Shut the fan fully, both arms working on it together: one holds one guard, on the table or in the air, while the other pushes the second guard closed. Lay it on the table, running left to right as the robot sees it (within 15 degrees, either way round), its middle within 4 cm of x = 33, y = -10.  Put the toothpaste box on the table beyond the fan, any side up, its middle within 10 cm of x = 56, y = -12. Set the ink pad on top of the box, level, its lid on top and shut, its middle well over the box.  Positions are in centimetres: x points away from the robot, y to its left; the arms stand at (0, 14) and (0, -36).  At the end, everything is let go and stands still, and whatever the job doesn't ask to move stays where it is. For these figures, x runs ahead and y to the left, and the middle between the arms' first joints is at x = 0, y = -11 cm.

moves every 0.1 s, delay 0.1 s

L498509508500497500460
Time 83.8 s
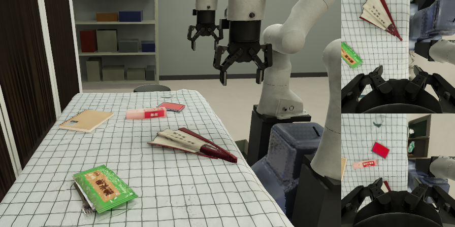C521 R533550565501600503599499511085e650463573 L544552437503600499599497510085e660463449

L497519517500495500460
L494536531500490501460
L493550544500486500460
L493561551501484500465
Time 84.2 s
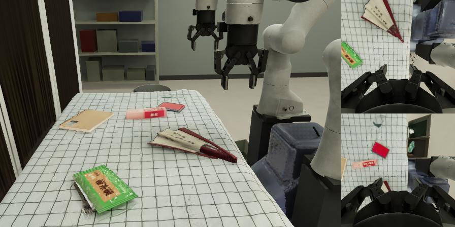C521 R533550565501600503599499511085e650463573 L543556442501600499599499515059e658462450

L492565554501483499474
L491566553501482499483
L491566553501481499492
L490566553501481499500
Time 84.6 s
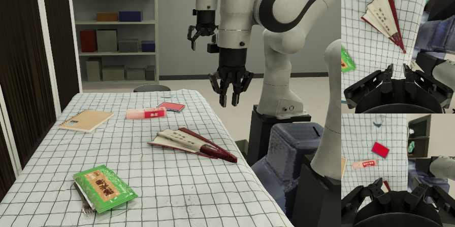C521 R533550565501600503599499511085e650463573 L541573457500600499595500531028e648459451

L490567554501481499500
L491569548502483499500
L493571543502485499500
L495566531502489498500
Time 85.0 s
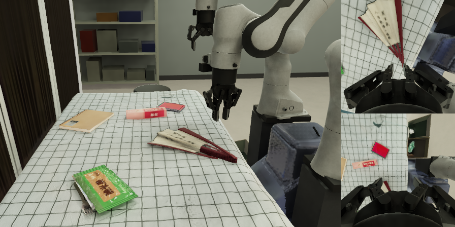C521 R533550565501600503599499511085e650463573 L538590472498600498589503546028e629456453

L495561519501493498500
L494548509501495498500
L493536504501497498500
L493523503501498498500
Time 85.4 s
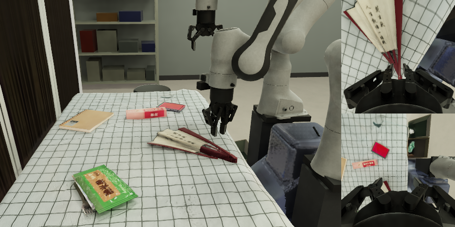C521 R533550565501600503599499511085e650463573 L538606477499600499585502552028e611457454

L494513503
L494507502
L495505501
L496504500
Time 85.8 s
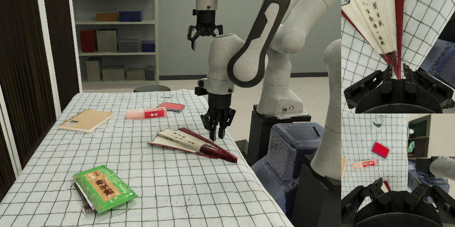C521 R533550565501600503599499511085e650463573 L537609478500600500585500553028e604458453

L497505500
L497505500
L498504501
L499503501
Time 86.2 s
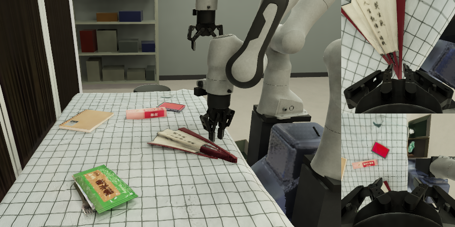C521 R533550565501600503599499511085e650463573 L537610478500600499585500553028e603459453

hold
hold
hold
hold
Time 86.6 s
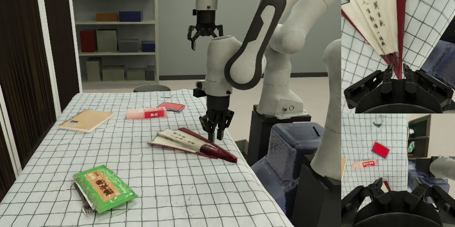C521 R533550565501600503599499511085e650463573 L536611478500600500585500553028e602459453

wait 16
L502503501
L503505502
L503506502
L503508504
L503510506
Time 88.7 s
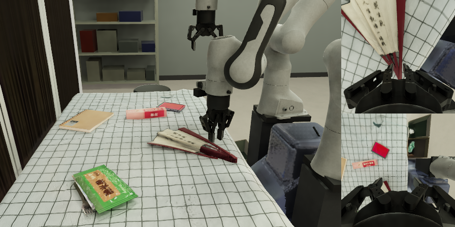C521 R533550565501600503599499511085e650463573 L537611478500600499585500553028e602459453

L502510506
L502512507
L502513507
L503514507
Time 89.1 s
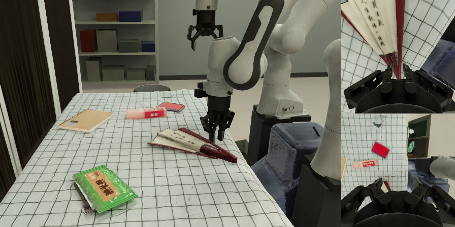C521 R533550565501600503599499511085e650463573 L537612478500600499585501553028e601459453

L503514506
L503514506
L503514506
L503514506
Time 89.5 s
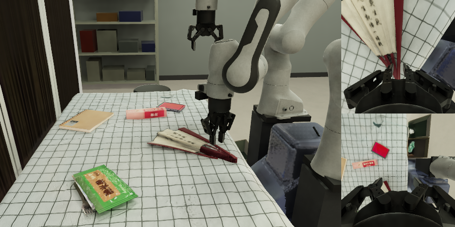C521 R533550565501600503599499511085e650463573 L538614479500600499585501553028e598460452

L503514506
L503514506
L503514506
L503514506
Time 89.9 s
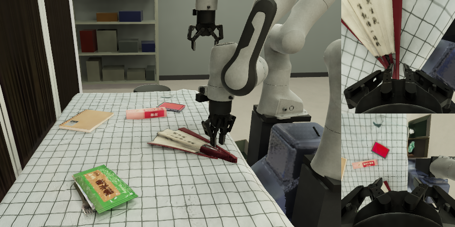C521 R533550565501600503599499511085e650463573 L539616480500600499585501553028e596461452

L503514506
L503514506
L500500500500500500500
hold
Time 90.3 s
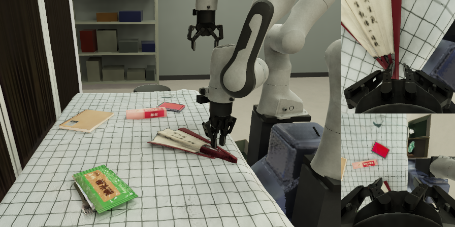C521 R533550565501600503599499511085e650463573 L539618480499600498585502553028e595461453

hold
hold
hold
hold
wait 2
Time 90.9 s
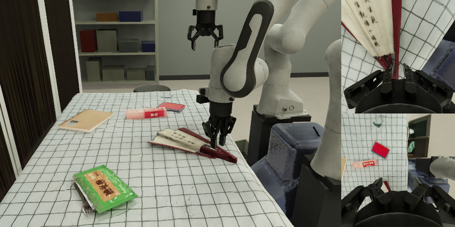C521 R533550565501600503599499511085e650463573 L539617480499600499585502553028e595461453

hold
hold
hold
hold
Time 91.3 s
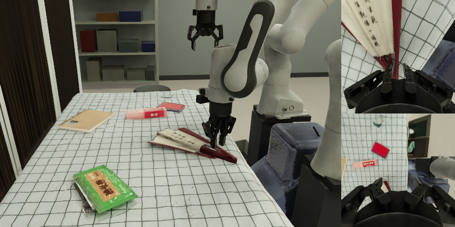C521 R533550565501600503599499511085e650463573 L539617480499600499585501553028e595461453

hold
hold
L501500500500500500472
L500500499500500500472
L500500499499500500475
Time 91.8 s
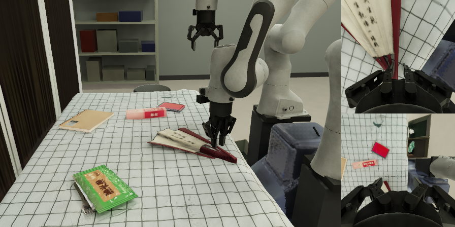C521 R533550565501600503599499511085e650463573 L539617480499600499585501553016e595461453

L501501499499500500484
L501501499500500500489
L501501500500500500489
L501501500500500500489
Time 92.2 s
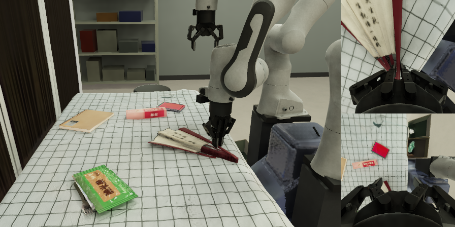C521 R533550565501600503599499511085e650463573 L539617480499600499585501553011e595461453

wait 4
R493508491500498499460 L501491500
R485516481500496498460 L501482500
R473530466499493496460 L500473500500506500490
R464542452499491493460 L497466500500511501490
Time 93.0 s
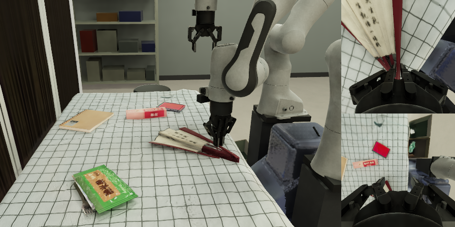C521 R531551563500600503599500512067e647462573 L540616480500600499585500553011e597461453

R457550443498490491460 L494471500500519501490
R452555439498489490460 L494478501500524501490
R448556438498489489460 L495486502501527501490
R447557438498489489466 L496491503502527500490
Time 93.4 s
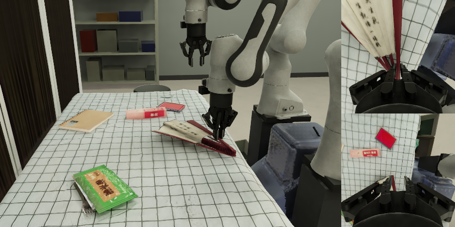C521 R520565547505600503597494524025e625457570 L539610481500600498595501532011e604458454

R446557438498489490475 L496494503502522499490
R446557438497489490485 L496494503501518499490
R447557438497489490494 L495494503501511500490
R447557438497489490500 L494494504501506500490
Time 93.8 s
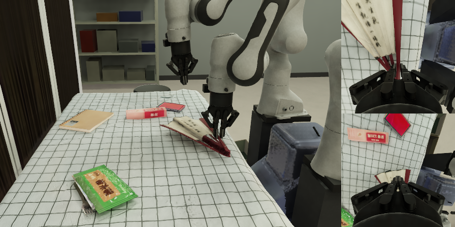C521 R507579530513599503593487534001e597458564 L540610481501600499599499512011e605458454

R447556439498489491500 L494494504501503501490
R448555441498488491500 L494494504
R455549450499489492499 L494494503
R462542460500490493499 L494494503
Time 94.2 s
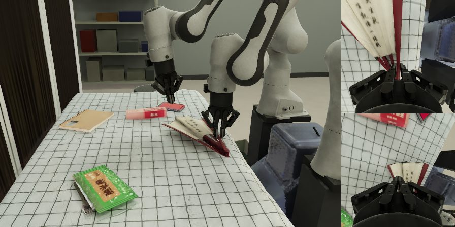C521 R495593512520598501588482543001e575467557 L540610482501600499599499510011e605458454

R469533470501491494499 L494494502
R474526476501492495499 L495495502
R482517485501494496499 L496497500
R489511491502495497499 L498499500
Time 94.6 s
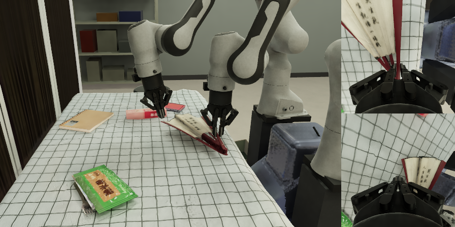C521 R488601505523597501585479548001e564476553 L538608482499600500600501510011e606458454

R494507497502496497499
R497504499502496498499
R498503500502497498499
R499504500502497498499
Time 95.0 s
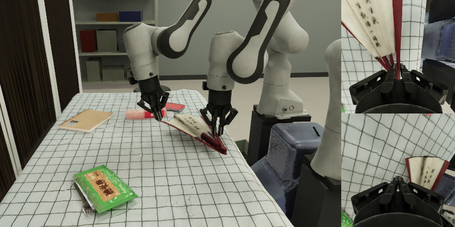C521 R486602504524597502584478549001e561478551 L538608482500600500600500510011e606458454

R499504499502497499499
R499504499
R499503499
hold
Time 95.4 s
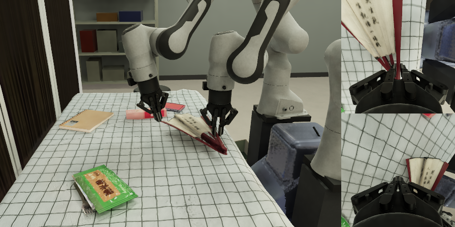C521 R486603503525597504583477551001e560479551 L538608482500600500600500510011e606458454

hold
hold
hold
hold
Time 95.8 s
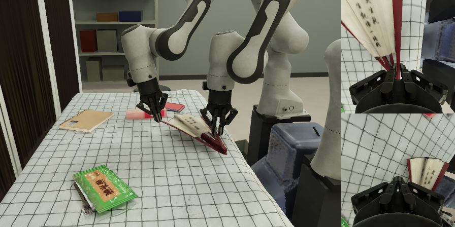C521 R486603503525597504583477551001e560480551 L538608482500600500600500510011e606458454

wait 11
R502512502
R503526503
R508539509500502500499
R511551513499504500499
R519543522499507500499
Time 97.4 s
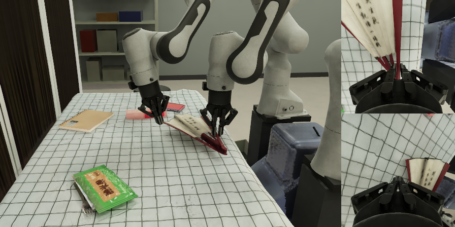C521 R488608505526596505583475550001e559481551 L538608482500600500600500510011e606458454

R526530529499510500499
R532515531499512501499
R537503531498514501499
R542496528498515501499
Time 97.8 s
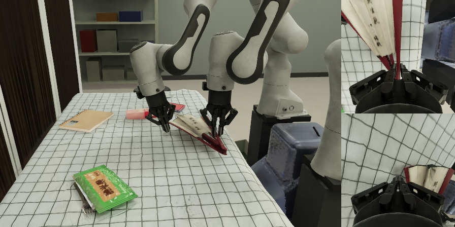C521 R494618514528596504585473545001e559481553 L538608482500600500600500510011e606458454

R546493526498516502499
R548494523499516502499
R548495521499516502499
R546496517499515502499
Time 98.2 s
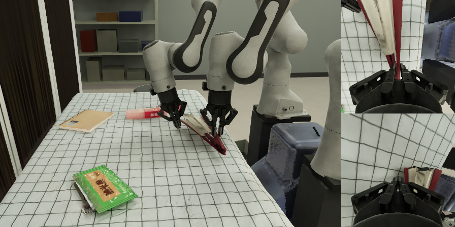C521 R506617523530595501589472536001e565474557 L538608482500600500600500510011e606458454

R543497515499514502499
R535497511499513502499
R528497508499511502499
R523497505499510502499
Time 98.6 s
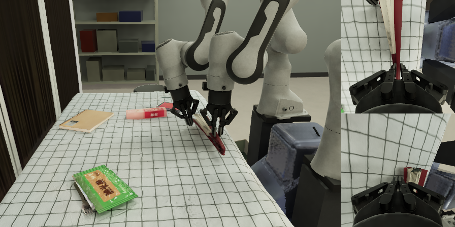C521 R518617528531595498592471528001e571469559 L538608482500600500600500510011e606458454

R520498503499510503499
R518498502499510503499
R517499502499509503499
R512499500499508502499
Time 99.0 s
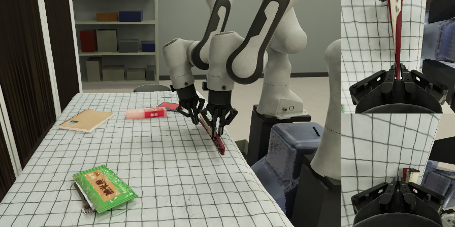C521 R524617530531595497593471524001e575467560 L538608482500600500600500510011e606458454

R507499498499507502499
R506499498499506501499
R506500497499505501499
R506500497499505501499
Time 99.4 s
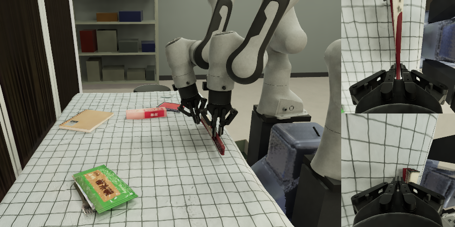C521 R525617530530595496593472522001e576466560 L538608482500600500600500510011e606458454

R505500497499505501499
R505500497500504501499
R505500497
R504500497
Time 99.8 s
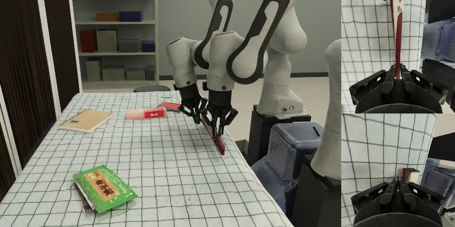C521 R525617530528596495594473519001e577465560 L538608482500600500600500510011e606458454

R503500498
R501500498 L498499500
L498499500
L498499500
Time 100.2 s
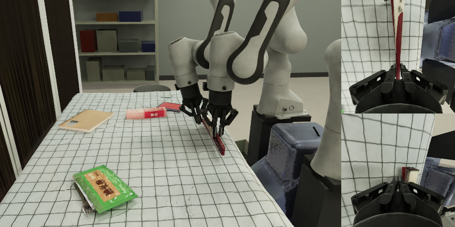C521 R526616530528596495595473518001e578465560 L538608482500600500600500510011e606458454

L498499500
R487496499 L498499500
R474491498 L498499500
R464471499499498500499 L498499500
R456452501499495500499
R450455513498483502499 L503506500500501504490
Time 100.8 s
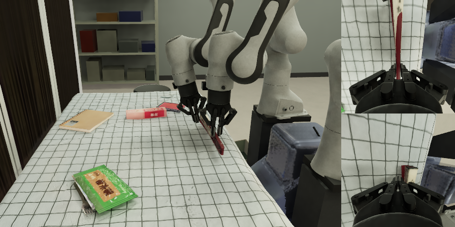C521 R521612528528596494595473518001e578465561 L537608482499600500599501511011e606458454

R447463524498472505499 L504512500499501509490
R448481535498464506499 L505518498498501513490
R450495539498460505499 L508522497498501514490
R451503540498458505540 L509523498500501511490
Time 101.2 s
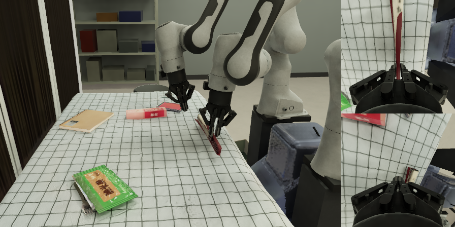C521 R509602533523597497587481545001e580464563 L535609482487599497599513510011e603459453

R450508539497457505540 L508522500501501509490e466511495
R448510538497457505540 L508521502501501506490e468511498
R445512538497457506540 L505520504501501503490e470511501
R443512538497457507540 L502516505
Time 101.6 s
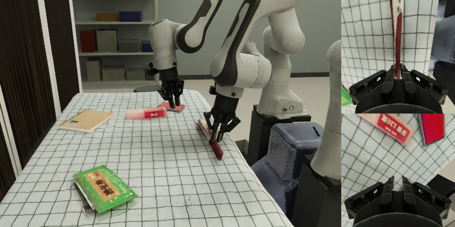C521 R499602542518598501563488577031e576465565 L537613480479598498597521510011e598460451

R443512538497457507540 L500512505
R443512538497457507540 L500510504500501499514
R443512537497457508536 L501509503500502499507
R443512537497456508527 L502509503500502499513
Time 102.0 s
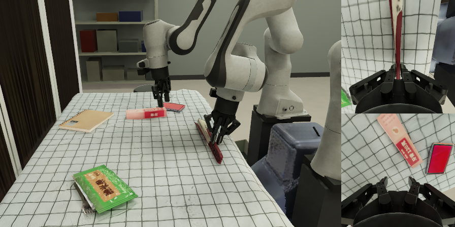C521 R488603549512599502533494594062e572467568 L537615481479598498597521511015e594461451

R443512536497456508518 L502508503
R446518534498459507509 L501507503500502500510
R449524532498462507500 L501506502500502500506
R460529524499473505500 L501493502500501500519
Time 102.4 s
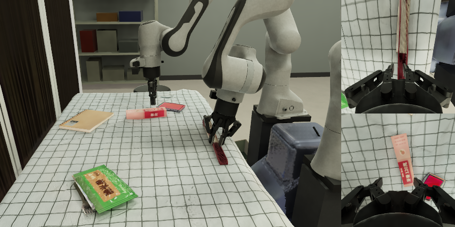C521 R475606559503600500490500599085e566471572 L537617481479598498597521510030e593462452

R469531517500482503500 L501481502500501499515
R477524511501489502500 L503460497500501497512
R480516508501492502500 L507442488500502496500
R481508508501494502500 L513432472499503491500e611476487
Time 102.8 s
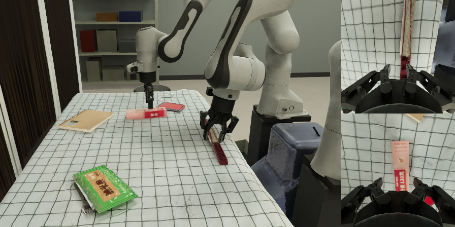C521 R472612561502600499480502598085e562475575 L534613484481598500597519512045e596461452

R481505510502495502500 L519424459499504487500e618479478
R482504512502495502500 L524425459500504484500e612485473
R483505512502495502500 L528428464503505483500e600491470
R486506511501496501500 L528442476506505486500e578496472
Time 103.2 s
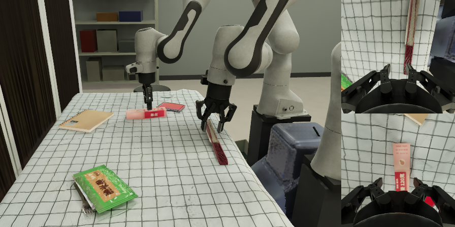C521 R470612561501600499476501597085e560476575 L533596473492600495599509513045e616456450

R491506508 L523460486505505490500
R495504504 L519481495503504493500
R498502501 L516494500502504495500
L513501503502503495500
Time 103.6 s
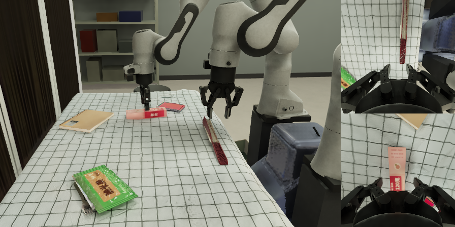C521 R467614563501600499474501597085e558478576 L536586468497600499599504512045e631456445

R501497498 L512502503501503496500
R502497498 L512502502501503496500
R502497498 L511502502501503496500
R502497498 L509501502501502497500
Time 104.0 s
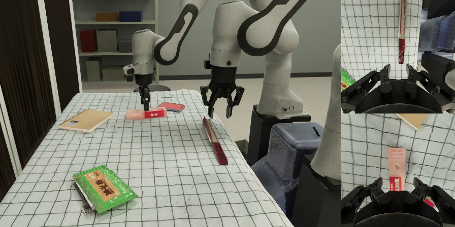C521 R467614563501600499474501597085e558478576 L538586469499600499599501510045e631456445

R502497499 L506500501
R502497499 L504500500
R502497500 L502499500
R502497500
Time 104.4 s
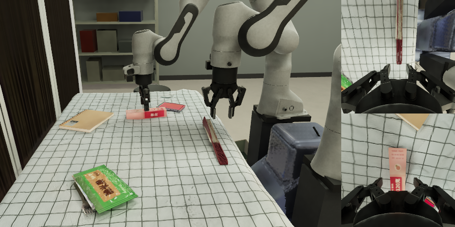C521 R467614563501600499474501597085e558478576 L539587469501600500600499509045e631456445

R502498501
R503499501
R503499501
R504500501
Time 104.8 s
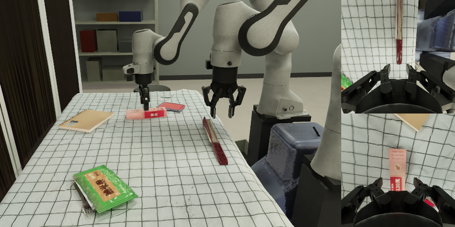C521 R467613563500600499474501597085e558478576 L539586469500600500600500509045e632456444

R504500501
R503500501
R503500501
hold
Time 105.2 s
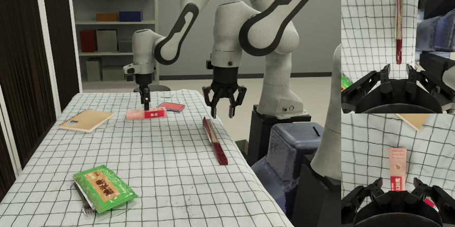C521 R467613563500600500474501597085e558478576 L539586469500600500600500509045e632456444

hold
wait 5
R500509499
R501518499
R501523499
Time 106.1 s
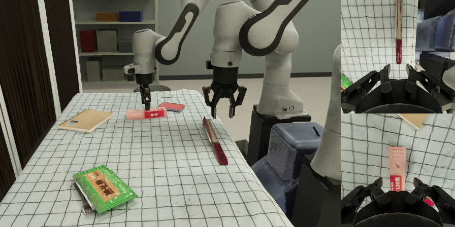C521 R468614563501600500474500597085e558478576 L539586469500600500600500509045e632456444

R500526498
R496522497500500502460
R494517497500499502460
R493512498501499502460
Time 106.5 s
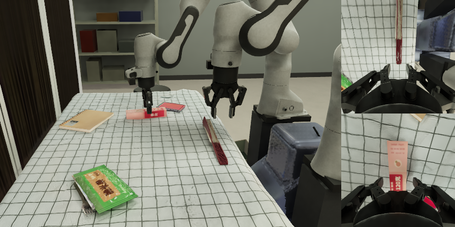C521 R470618563502600499475501597072e557479576 L539586469500600500600500509045e632456444

R492508498501499502460
R492507499501499502460
R492507499501499502460
R493507499500500502460
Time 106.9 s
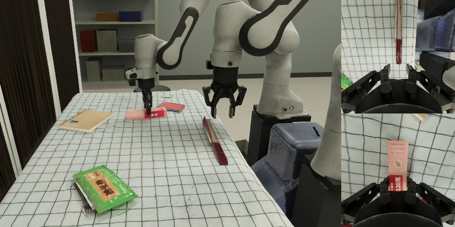C521 R470618563502600500474501597041e557479576 L539586469500600500600500509045e632456444

R494508499500500501463
R494508499500500501463
R494508499500500501463
R494508499
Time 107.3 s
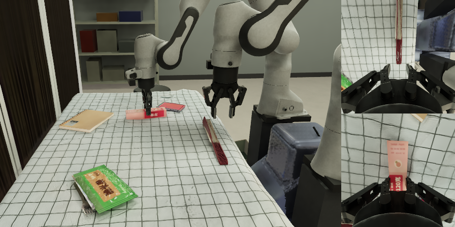C521 R470618563501600500474500597038e557479575 L539586469500600500600500509045e632456444

R494508499
R494508499
R494508499
R494493498
R494478497
R499464478500498501490
R504450459500496501490
R513455435500494500490
R522465420500493499490
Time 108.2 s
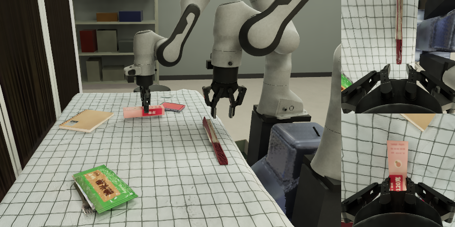C521 R468613557499600500472500596038e559478574 L539586469500600500600500509045e632456444

R528478414500492498490
R531488415501492497490
R529493422501492497490
R526493427502492497490
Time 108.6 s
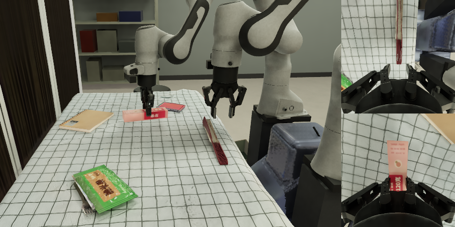C521 R474607529498600498464501593038e562475565 L539586469500600500600500509045e632456444

R520499441502494498490
R514506451502495498490
R506518471502497498490
R500528486
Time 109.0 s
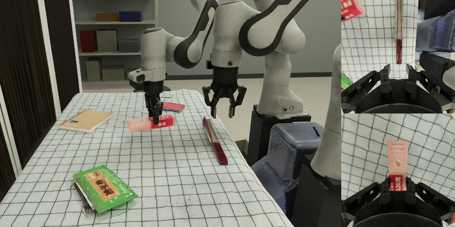C521 R482609508499600499457500590038e562476558 L539586469500600500600500509045e632456444

R495529496
R492525501
R491519500
R491514499
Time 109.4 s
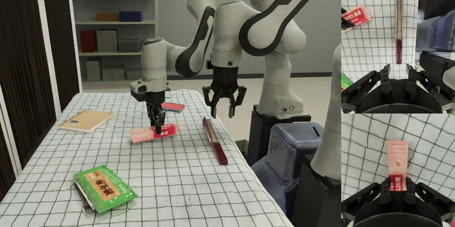C521 R483618508501600500457500590038e558480557 L539586469500600500600500509045e632456444

R492506497
R492503497
R493503497500500501540
R493503497500500501540
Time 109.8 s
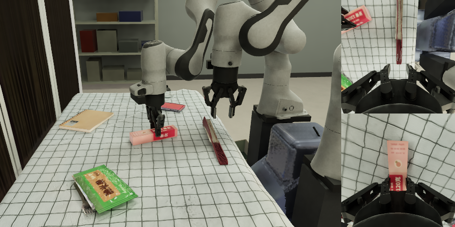C521 R483618508501600500457500590038e557481557 L539586469500600500600500509045e632456444

R493503497500500501540
R494502497500500500539
R495501498500500500530
R497500499500500500521
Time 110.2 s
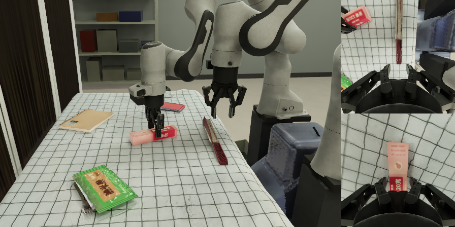C521 R481619507500600500457500590073e556482556 L539586469500600500600500509045e632456444

R499499500500500500512
hold
hold
R501499501
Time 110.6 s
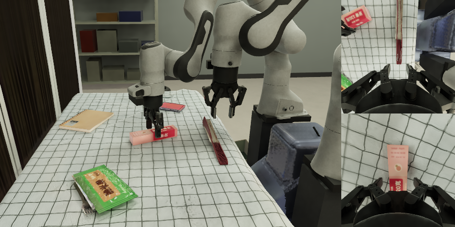C521 R481619507500600500457500590085e556482556 L539586469500600500600500509045e632456444

R501499501
R501499501
R501499501
R501499501
R501499501
R501499501
R501499501
R501499501
R501499501
R501499501
R501499501
R501499501
R501499501
R501499501
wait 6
R501485500
R501471500
R505459517498504500500
R510452533496509500500
R518465556494515499500
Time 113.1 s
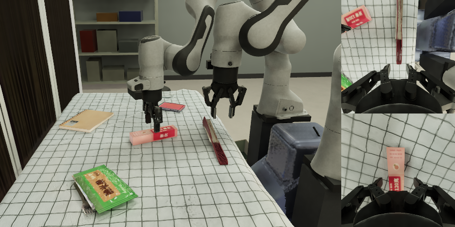C521 R479611510499600500460500592085e560477559 L539586469500600500600500509045e632456444

R525480573492518499500
R529494581491520499500
R529501582490520500500
R527503579490521502500
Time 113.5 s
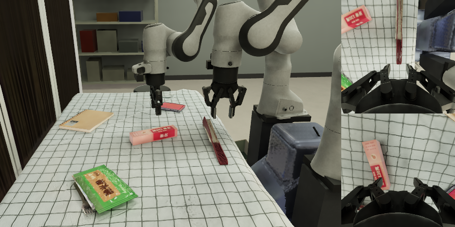C521 R484606534501600494482506598085e569470568 L539586469500600500600500509045e632456444

R525502577490521503500
R524500575490521503500
R523499575491521504500
R521499576491521504500
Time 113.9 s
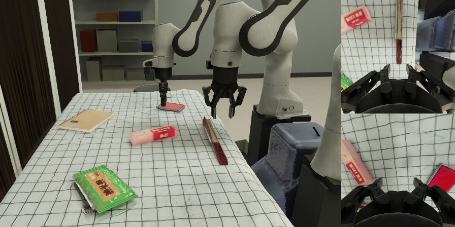C521 R490607556500599486503514599085e574466575 L539586469500600500600500509045e632456444

R520499577492521504500
R519500576492520504500
R517501575493520504500
R514510562495517504500
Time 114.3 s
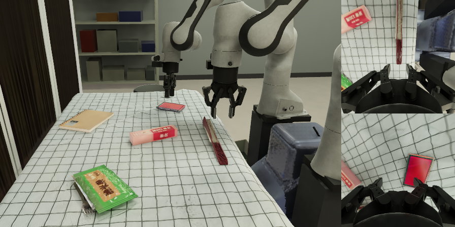C521 R496607584494597477528523593085e580464582 L539586469500600500600500509045e632456444

R512519549496513503500
R507524527497508502500
R501528511498504502500
R497524502499501503500
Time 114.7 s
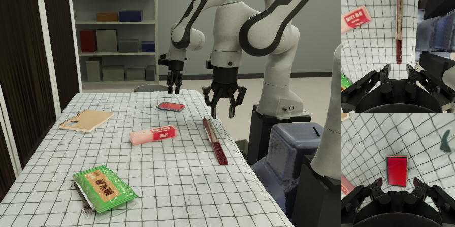C521 R500609596492596475538526589085e580465587 L539586469500600500600500509045e632456444

R494518500500500503500
R493512500500500503500
R492508501501500503500
R491506501501500504500
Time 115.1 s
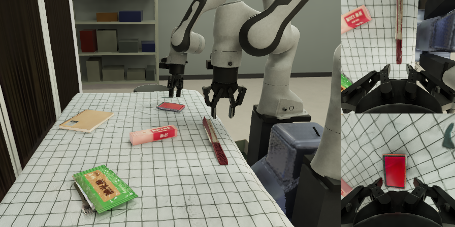C521 R501613596492596474539527588085e578466589 L539586469500600500600500509045e632456444

R491506501501500504500
R493506500
R496506499
R497504500
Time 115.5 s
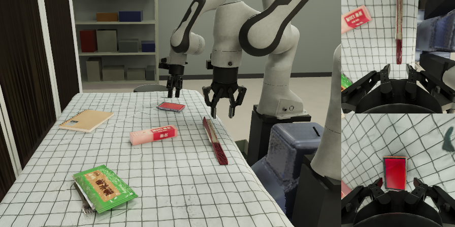C521 R499614596489596475538527588085e577467589 L539586469500600500600500509045e632456444

R498501500
hold
R499498501
hold
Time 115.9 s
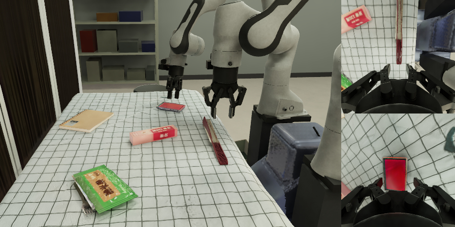C521 R499615596489596475538527588085e576467589 L539586469500600500600500509045e632456444

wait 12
R501505498
R500511497
R499516495500499499500
R498521494
R495523493501499499500
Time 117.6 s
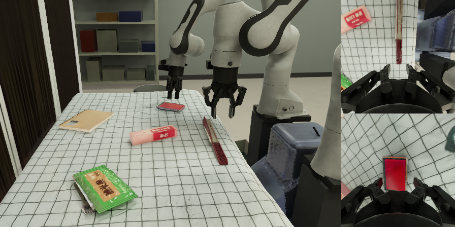C521 R499616596489596474538528588085e575468590 L539586469500600500600500509045e632456444

R493522493503499499500
R491519492506499499500
R490515493508499498500
R489512492510500496500
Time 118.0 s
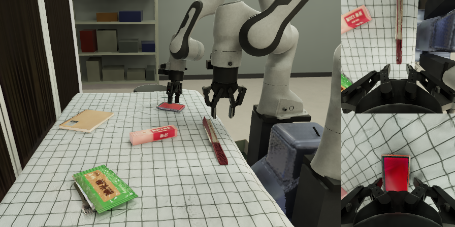C521 R499620593491597476537526589085e572470589 L539586469500600500600500509045e632456444

R489510492511501496500
R489509492511501496500
R490509493511501496500
R491509496509501497500
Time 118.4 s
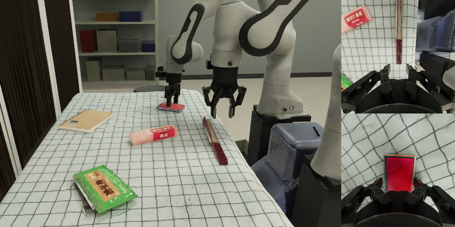C521 R498622590495599486537515592085e569471584 L539586469500600500600500509045e632456444

R491509497508502498500
R492510498509502498500
R492510499508502498500
R492510497508501498500
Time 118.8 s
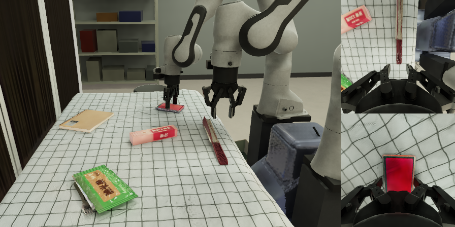C521 R497623588498600493537508592085e567471579 L539586469500600500600500509045e632456444

R491510496508501497500
R492509497507501498500
R493508499505501499500
R495507501504501499500
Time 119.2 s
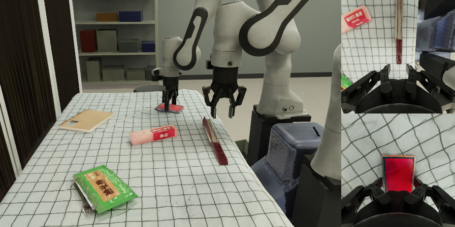C521 R496623586499600497537503593085e566472576 L539586469500600500600500509045e632456444

R496506503503501499500
R496506504503501499500
R495506503
R496506502
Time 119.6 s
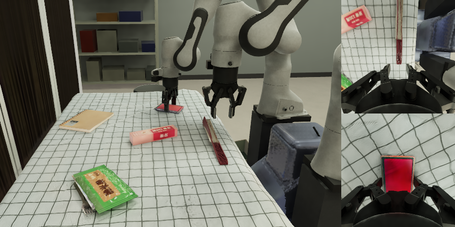C521 R495624587500600499538501593085e565472575 L539586469500600500600500509045e632456444

R497504500
R498503500
R499500500
hold
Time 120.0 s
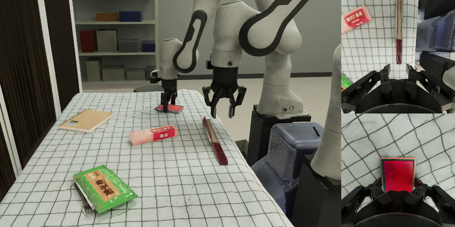C521 R494626587500600500538500592085e564473575 L539586469500600500600500509045e632456444

R501498500
R501498500
R501498500
R501498500
R501498500
R501498500
R501498500
R501498500
R501498500
R501498500
R501498500
R501498500
R502499500
R502499499
R502500499
R502500499
R503500499499500500460
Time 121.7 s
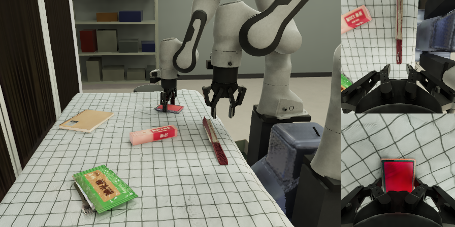C521 R494625587500600500538500592085e564473575 L539586469500600500600500509045e632456444

R503500499499500500460
R502500499500500500460
R501501500500500500460
R500500500500500500460
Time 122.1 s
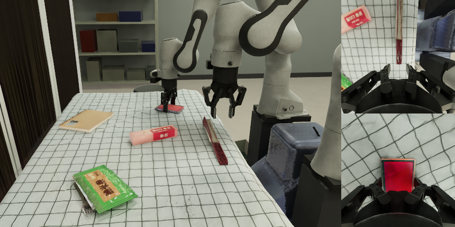C521 R495625587500600500538500592082e565473575 L539586469500600500600500509045e632456444

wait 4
R500487500
R500473500
R498453489500497500490
R496437478500494500490
R493445455500487500490
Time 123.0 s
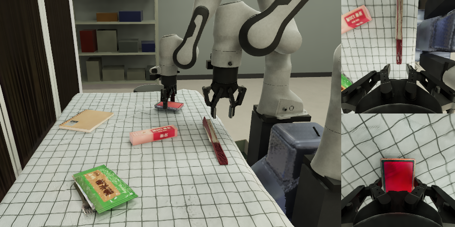C521 R494617586501600500536500593082e569469574 L539586469500600500600500509045e632456444

R491459435500482501490
R490479420500478500490
R490494416500476499490
R488502417500476499490
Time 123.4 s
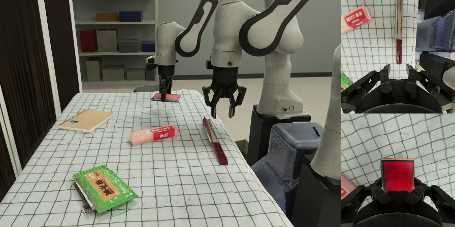C521 R491606564499600500516501599082e577465569 L539586469500600500600500509045e632456444

R482503420501476499490
R477504422501475499490
R474506422501475499490
R472508421500474499490
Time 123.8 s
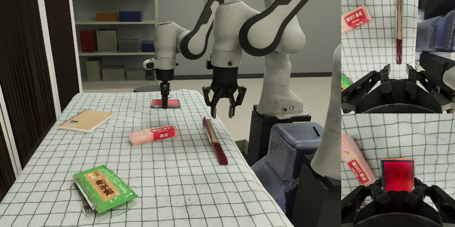C521 R490605543499600500494500600082e576466564 L539586469500600500600500509045e632456444

R472509421500474499490
R473510426500476498490
R473511431500478498490
R476519446500482498490
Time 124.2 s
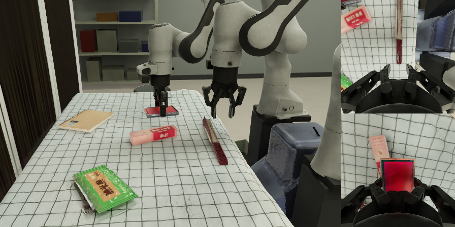C521 R486605517499600500468500595082e570470558 L539586469500600500600500509045e632456444

R479527459500486499490
R483531475500491499490
R486532486500494499490
R486524491500496499490
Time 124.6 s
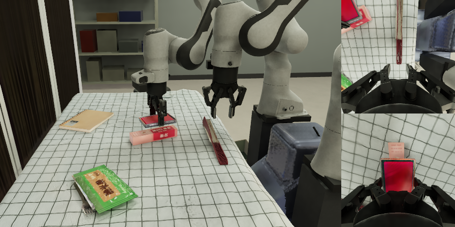C521 R484609509500600500459500591082e565474554 L539586469500600500600500509045e632456444

R486516492
R486509493
R487506493
R488505494
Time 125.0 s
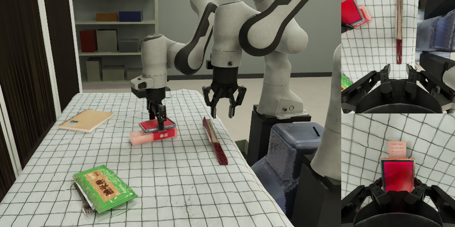C521 R483613508501600501458500591082e562477553 L539586469500600500600500509045e632456444

R490506495
R493506496
R496505497
R498502499
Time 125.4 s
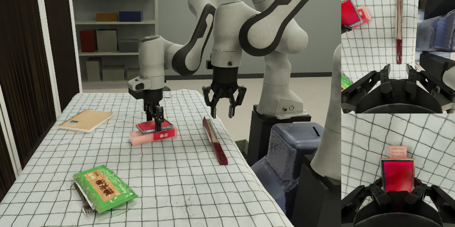C521 R481614507501600500456500590082e560479553 L539586469500600500600500509045e632456444

hold
R500498501
R501498501
R501498501
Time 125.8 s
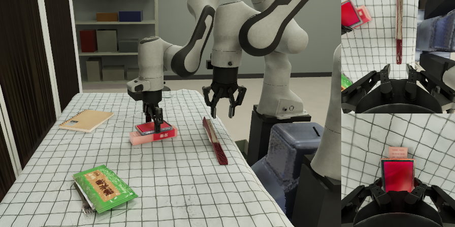C521 R480615506501600500456500590082e560479552 L539586469500600500600500509045e632456444

R502498501
R502498501
R502498501
R502498501
R502498501
R502498501
R502498501
R502498501
R502498501
R502499501
R503499501
R502500501
hold
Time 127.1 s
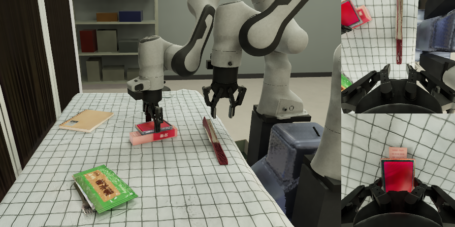C521 R480614507500600500456500590082e560479553 L539586469500600500600500509045e632456444

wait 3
R500504500
R501508500
R501510500
R500511500
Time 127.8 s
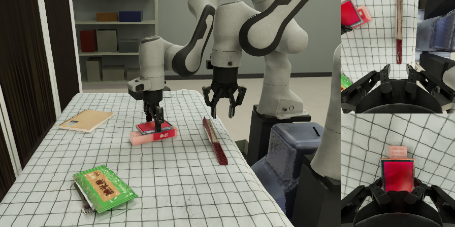C521 R481615507501600500456500590082e560479553 L539586469500600500600500509045e632456444

R499510499
R498508498
R497507498500501501514
R497507497
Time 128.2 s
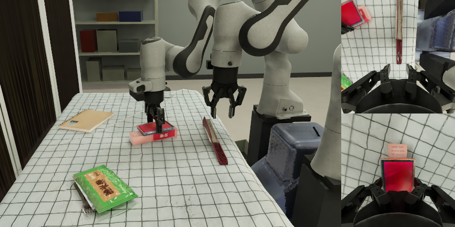C521 R482616507500600500456500590082e560479553 L539586469500600500600500509045e632456444

R497507498
R497507498
R498507498
R498506498
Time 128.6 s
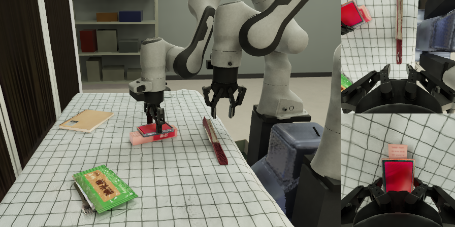C521 R481616507500600500456500590085e560479552 L539586469500600500600500509045e632456444

R498505498
R497502498
R497500498
R496499498
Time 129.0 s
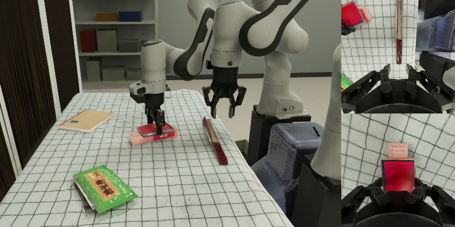C521 R482618507500600500457500590085e559480552 L539586469500600500600500509045e632456444

R498493499
R501488501
R503480502
R505473503
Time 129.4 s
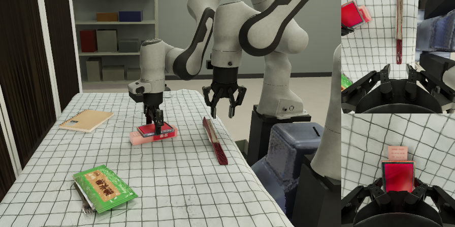C521 R480617507499600500457500590085e560480552 L539586469500600500600500509045e632456444

R507457503
R509443504
R511438503500499497500
R512439503500500497500
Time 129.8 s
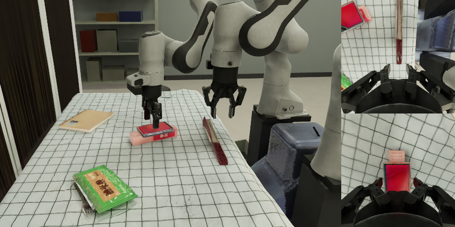C521 R479608507497600501457498590085e563476553 L539586469500600500600500509045e632456444

R514452503499500496500
R514465503499500496500
R514479503498499495500
R514489503498499495500
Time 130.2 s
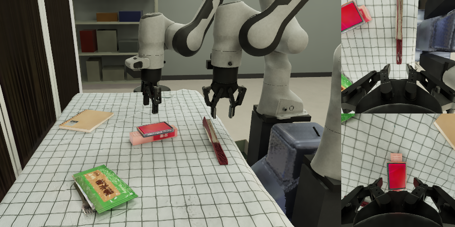C521 R478594507496600502457497590085e569471555 L539586469500600500600500509045e632456444

R514494503498499495500
R513495502498499495500
R513495502498498495500
R513495502498498495500
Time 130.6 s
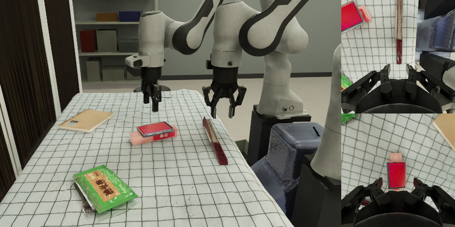C521 R479594507497600502458497591085e570470555 L539586469500600500600500509045e632456444

R511494502498498497500
R508495502
R506496502
R505499502
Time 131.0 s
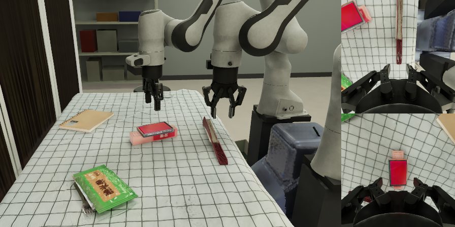C521 R481592507500600500457500590085e571470556 L539586469500600500600500509045e632456444

R504500501
R502501501
hold
hold
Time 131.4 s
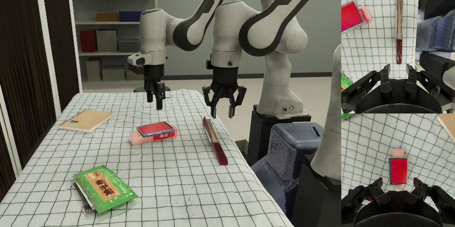C521 R482592507500600500456500590085e572469556 L539586469500600500600500509045e632456444

R498501499
R497500499
R497500499
R497500499
R497500499
R497500499
R497500499
R497500499
R498501499
R498501499
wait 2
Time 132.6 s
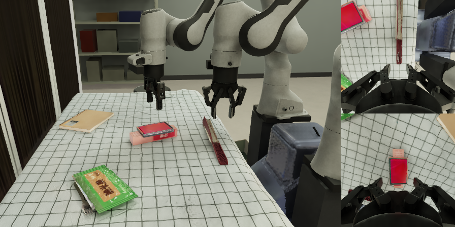C521 R482592507500600500456500590085e572469556 L539586469500600500600500509045e632456444

hold
hold
hold
hold
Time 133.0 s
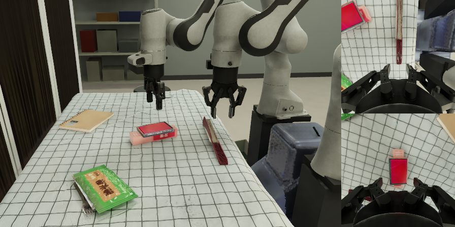C521 R482592507500600500456500590085e572469556 L539586469500600500600500509045e632456444

hold
hold
hold
hold
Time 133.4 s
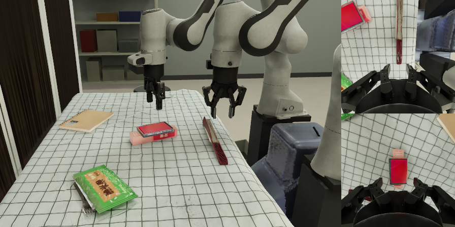C521 R482592507500600500456500590085e572469556 L539586469500600500600500509045e632456444

hold
hold
hold
hold
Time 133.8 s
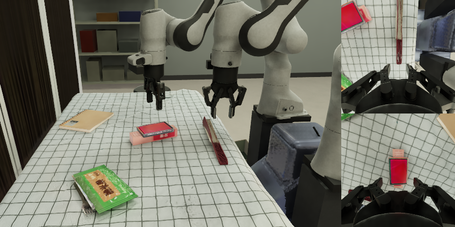C521 R482592507500600500456500590085e572469556 L539586469500600500600500509045e632456444

done
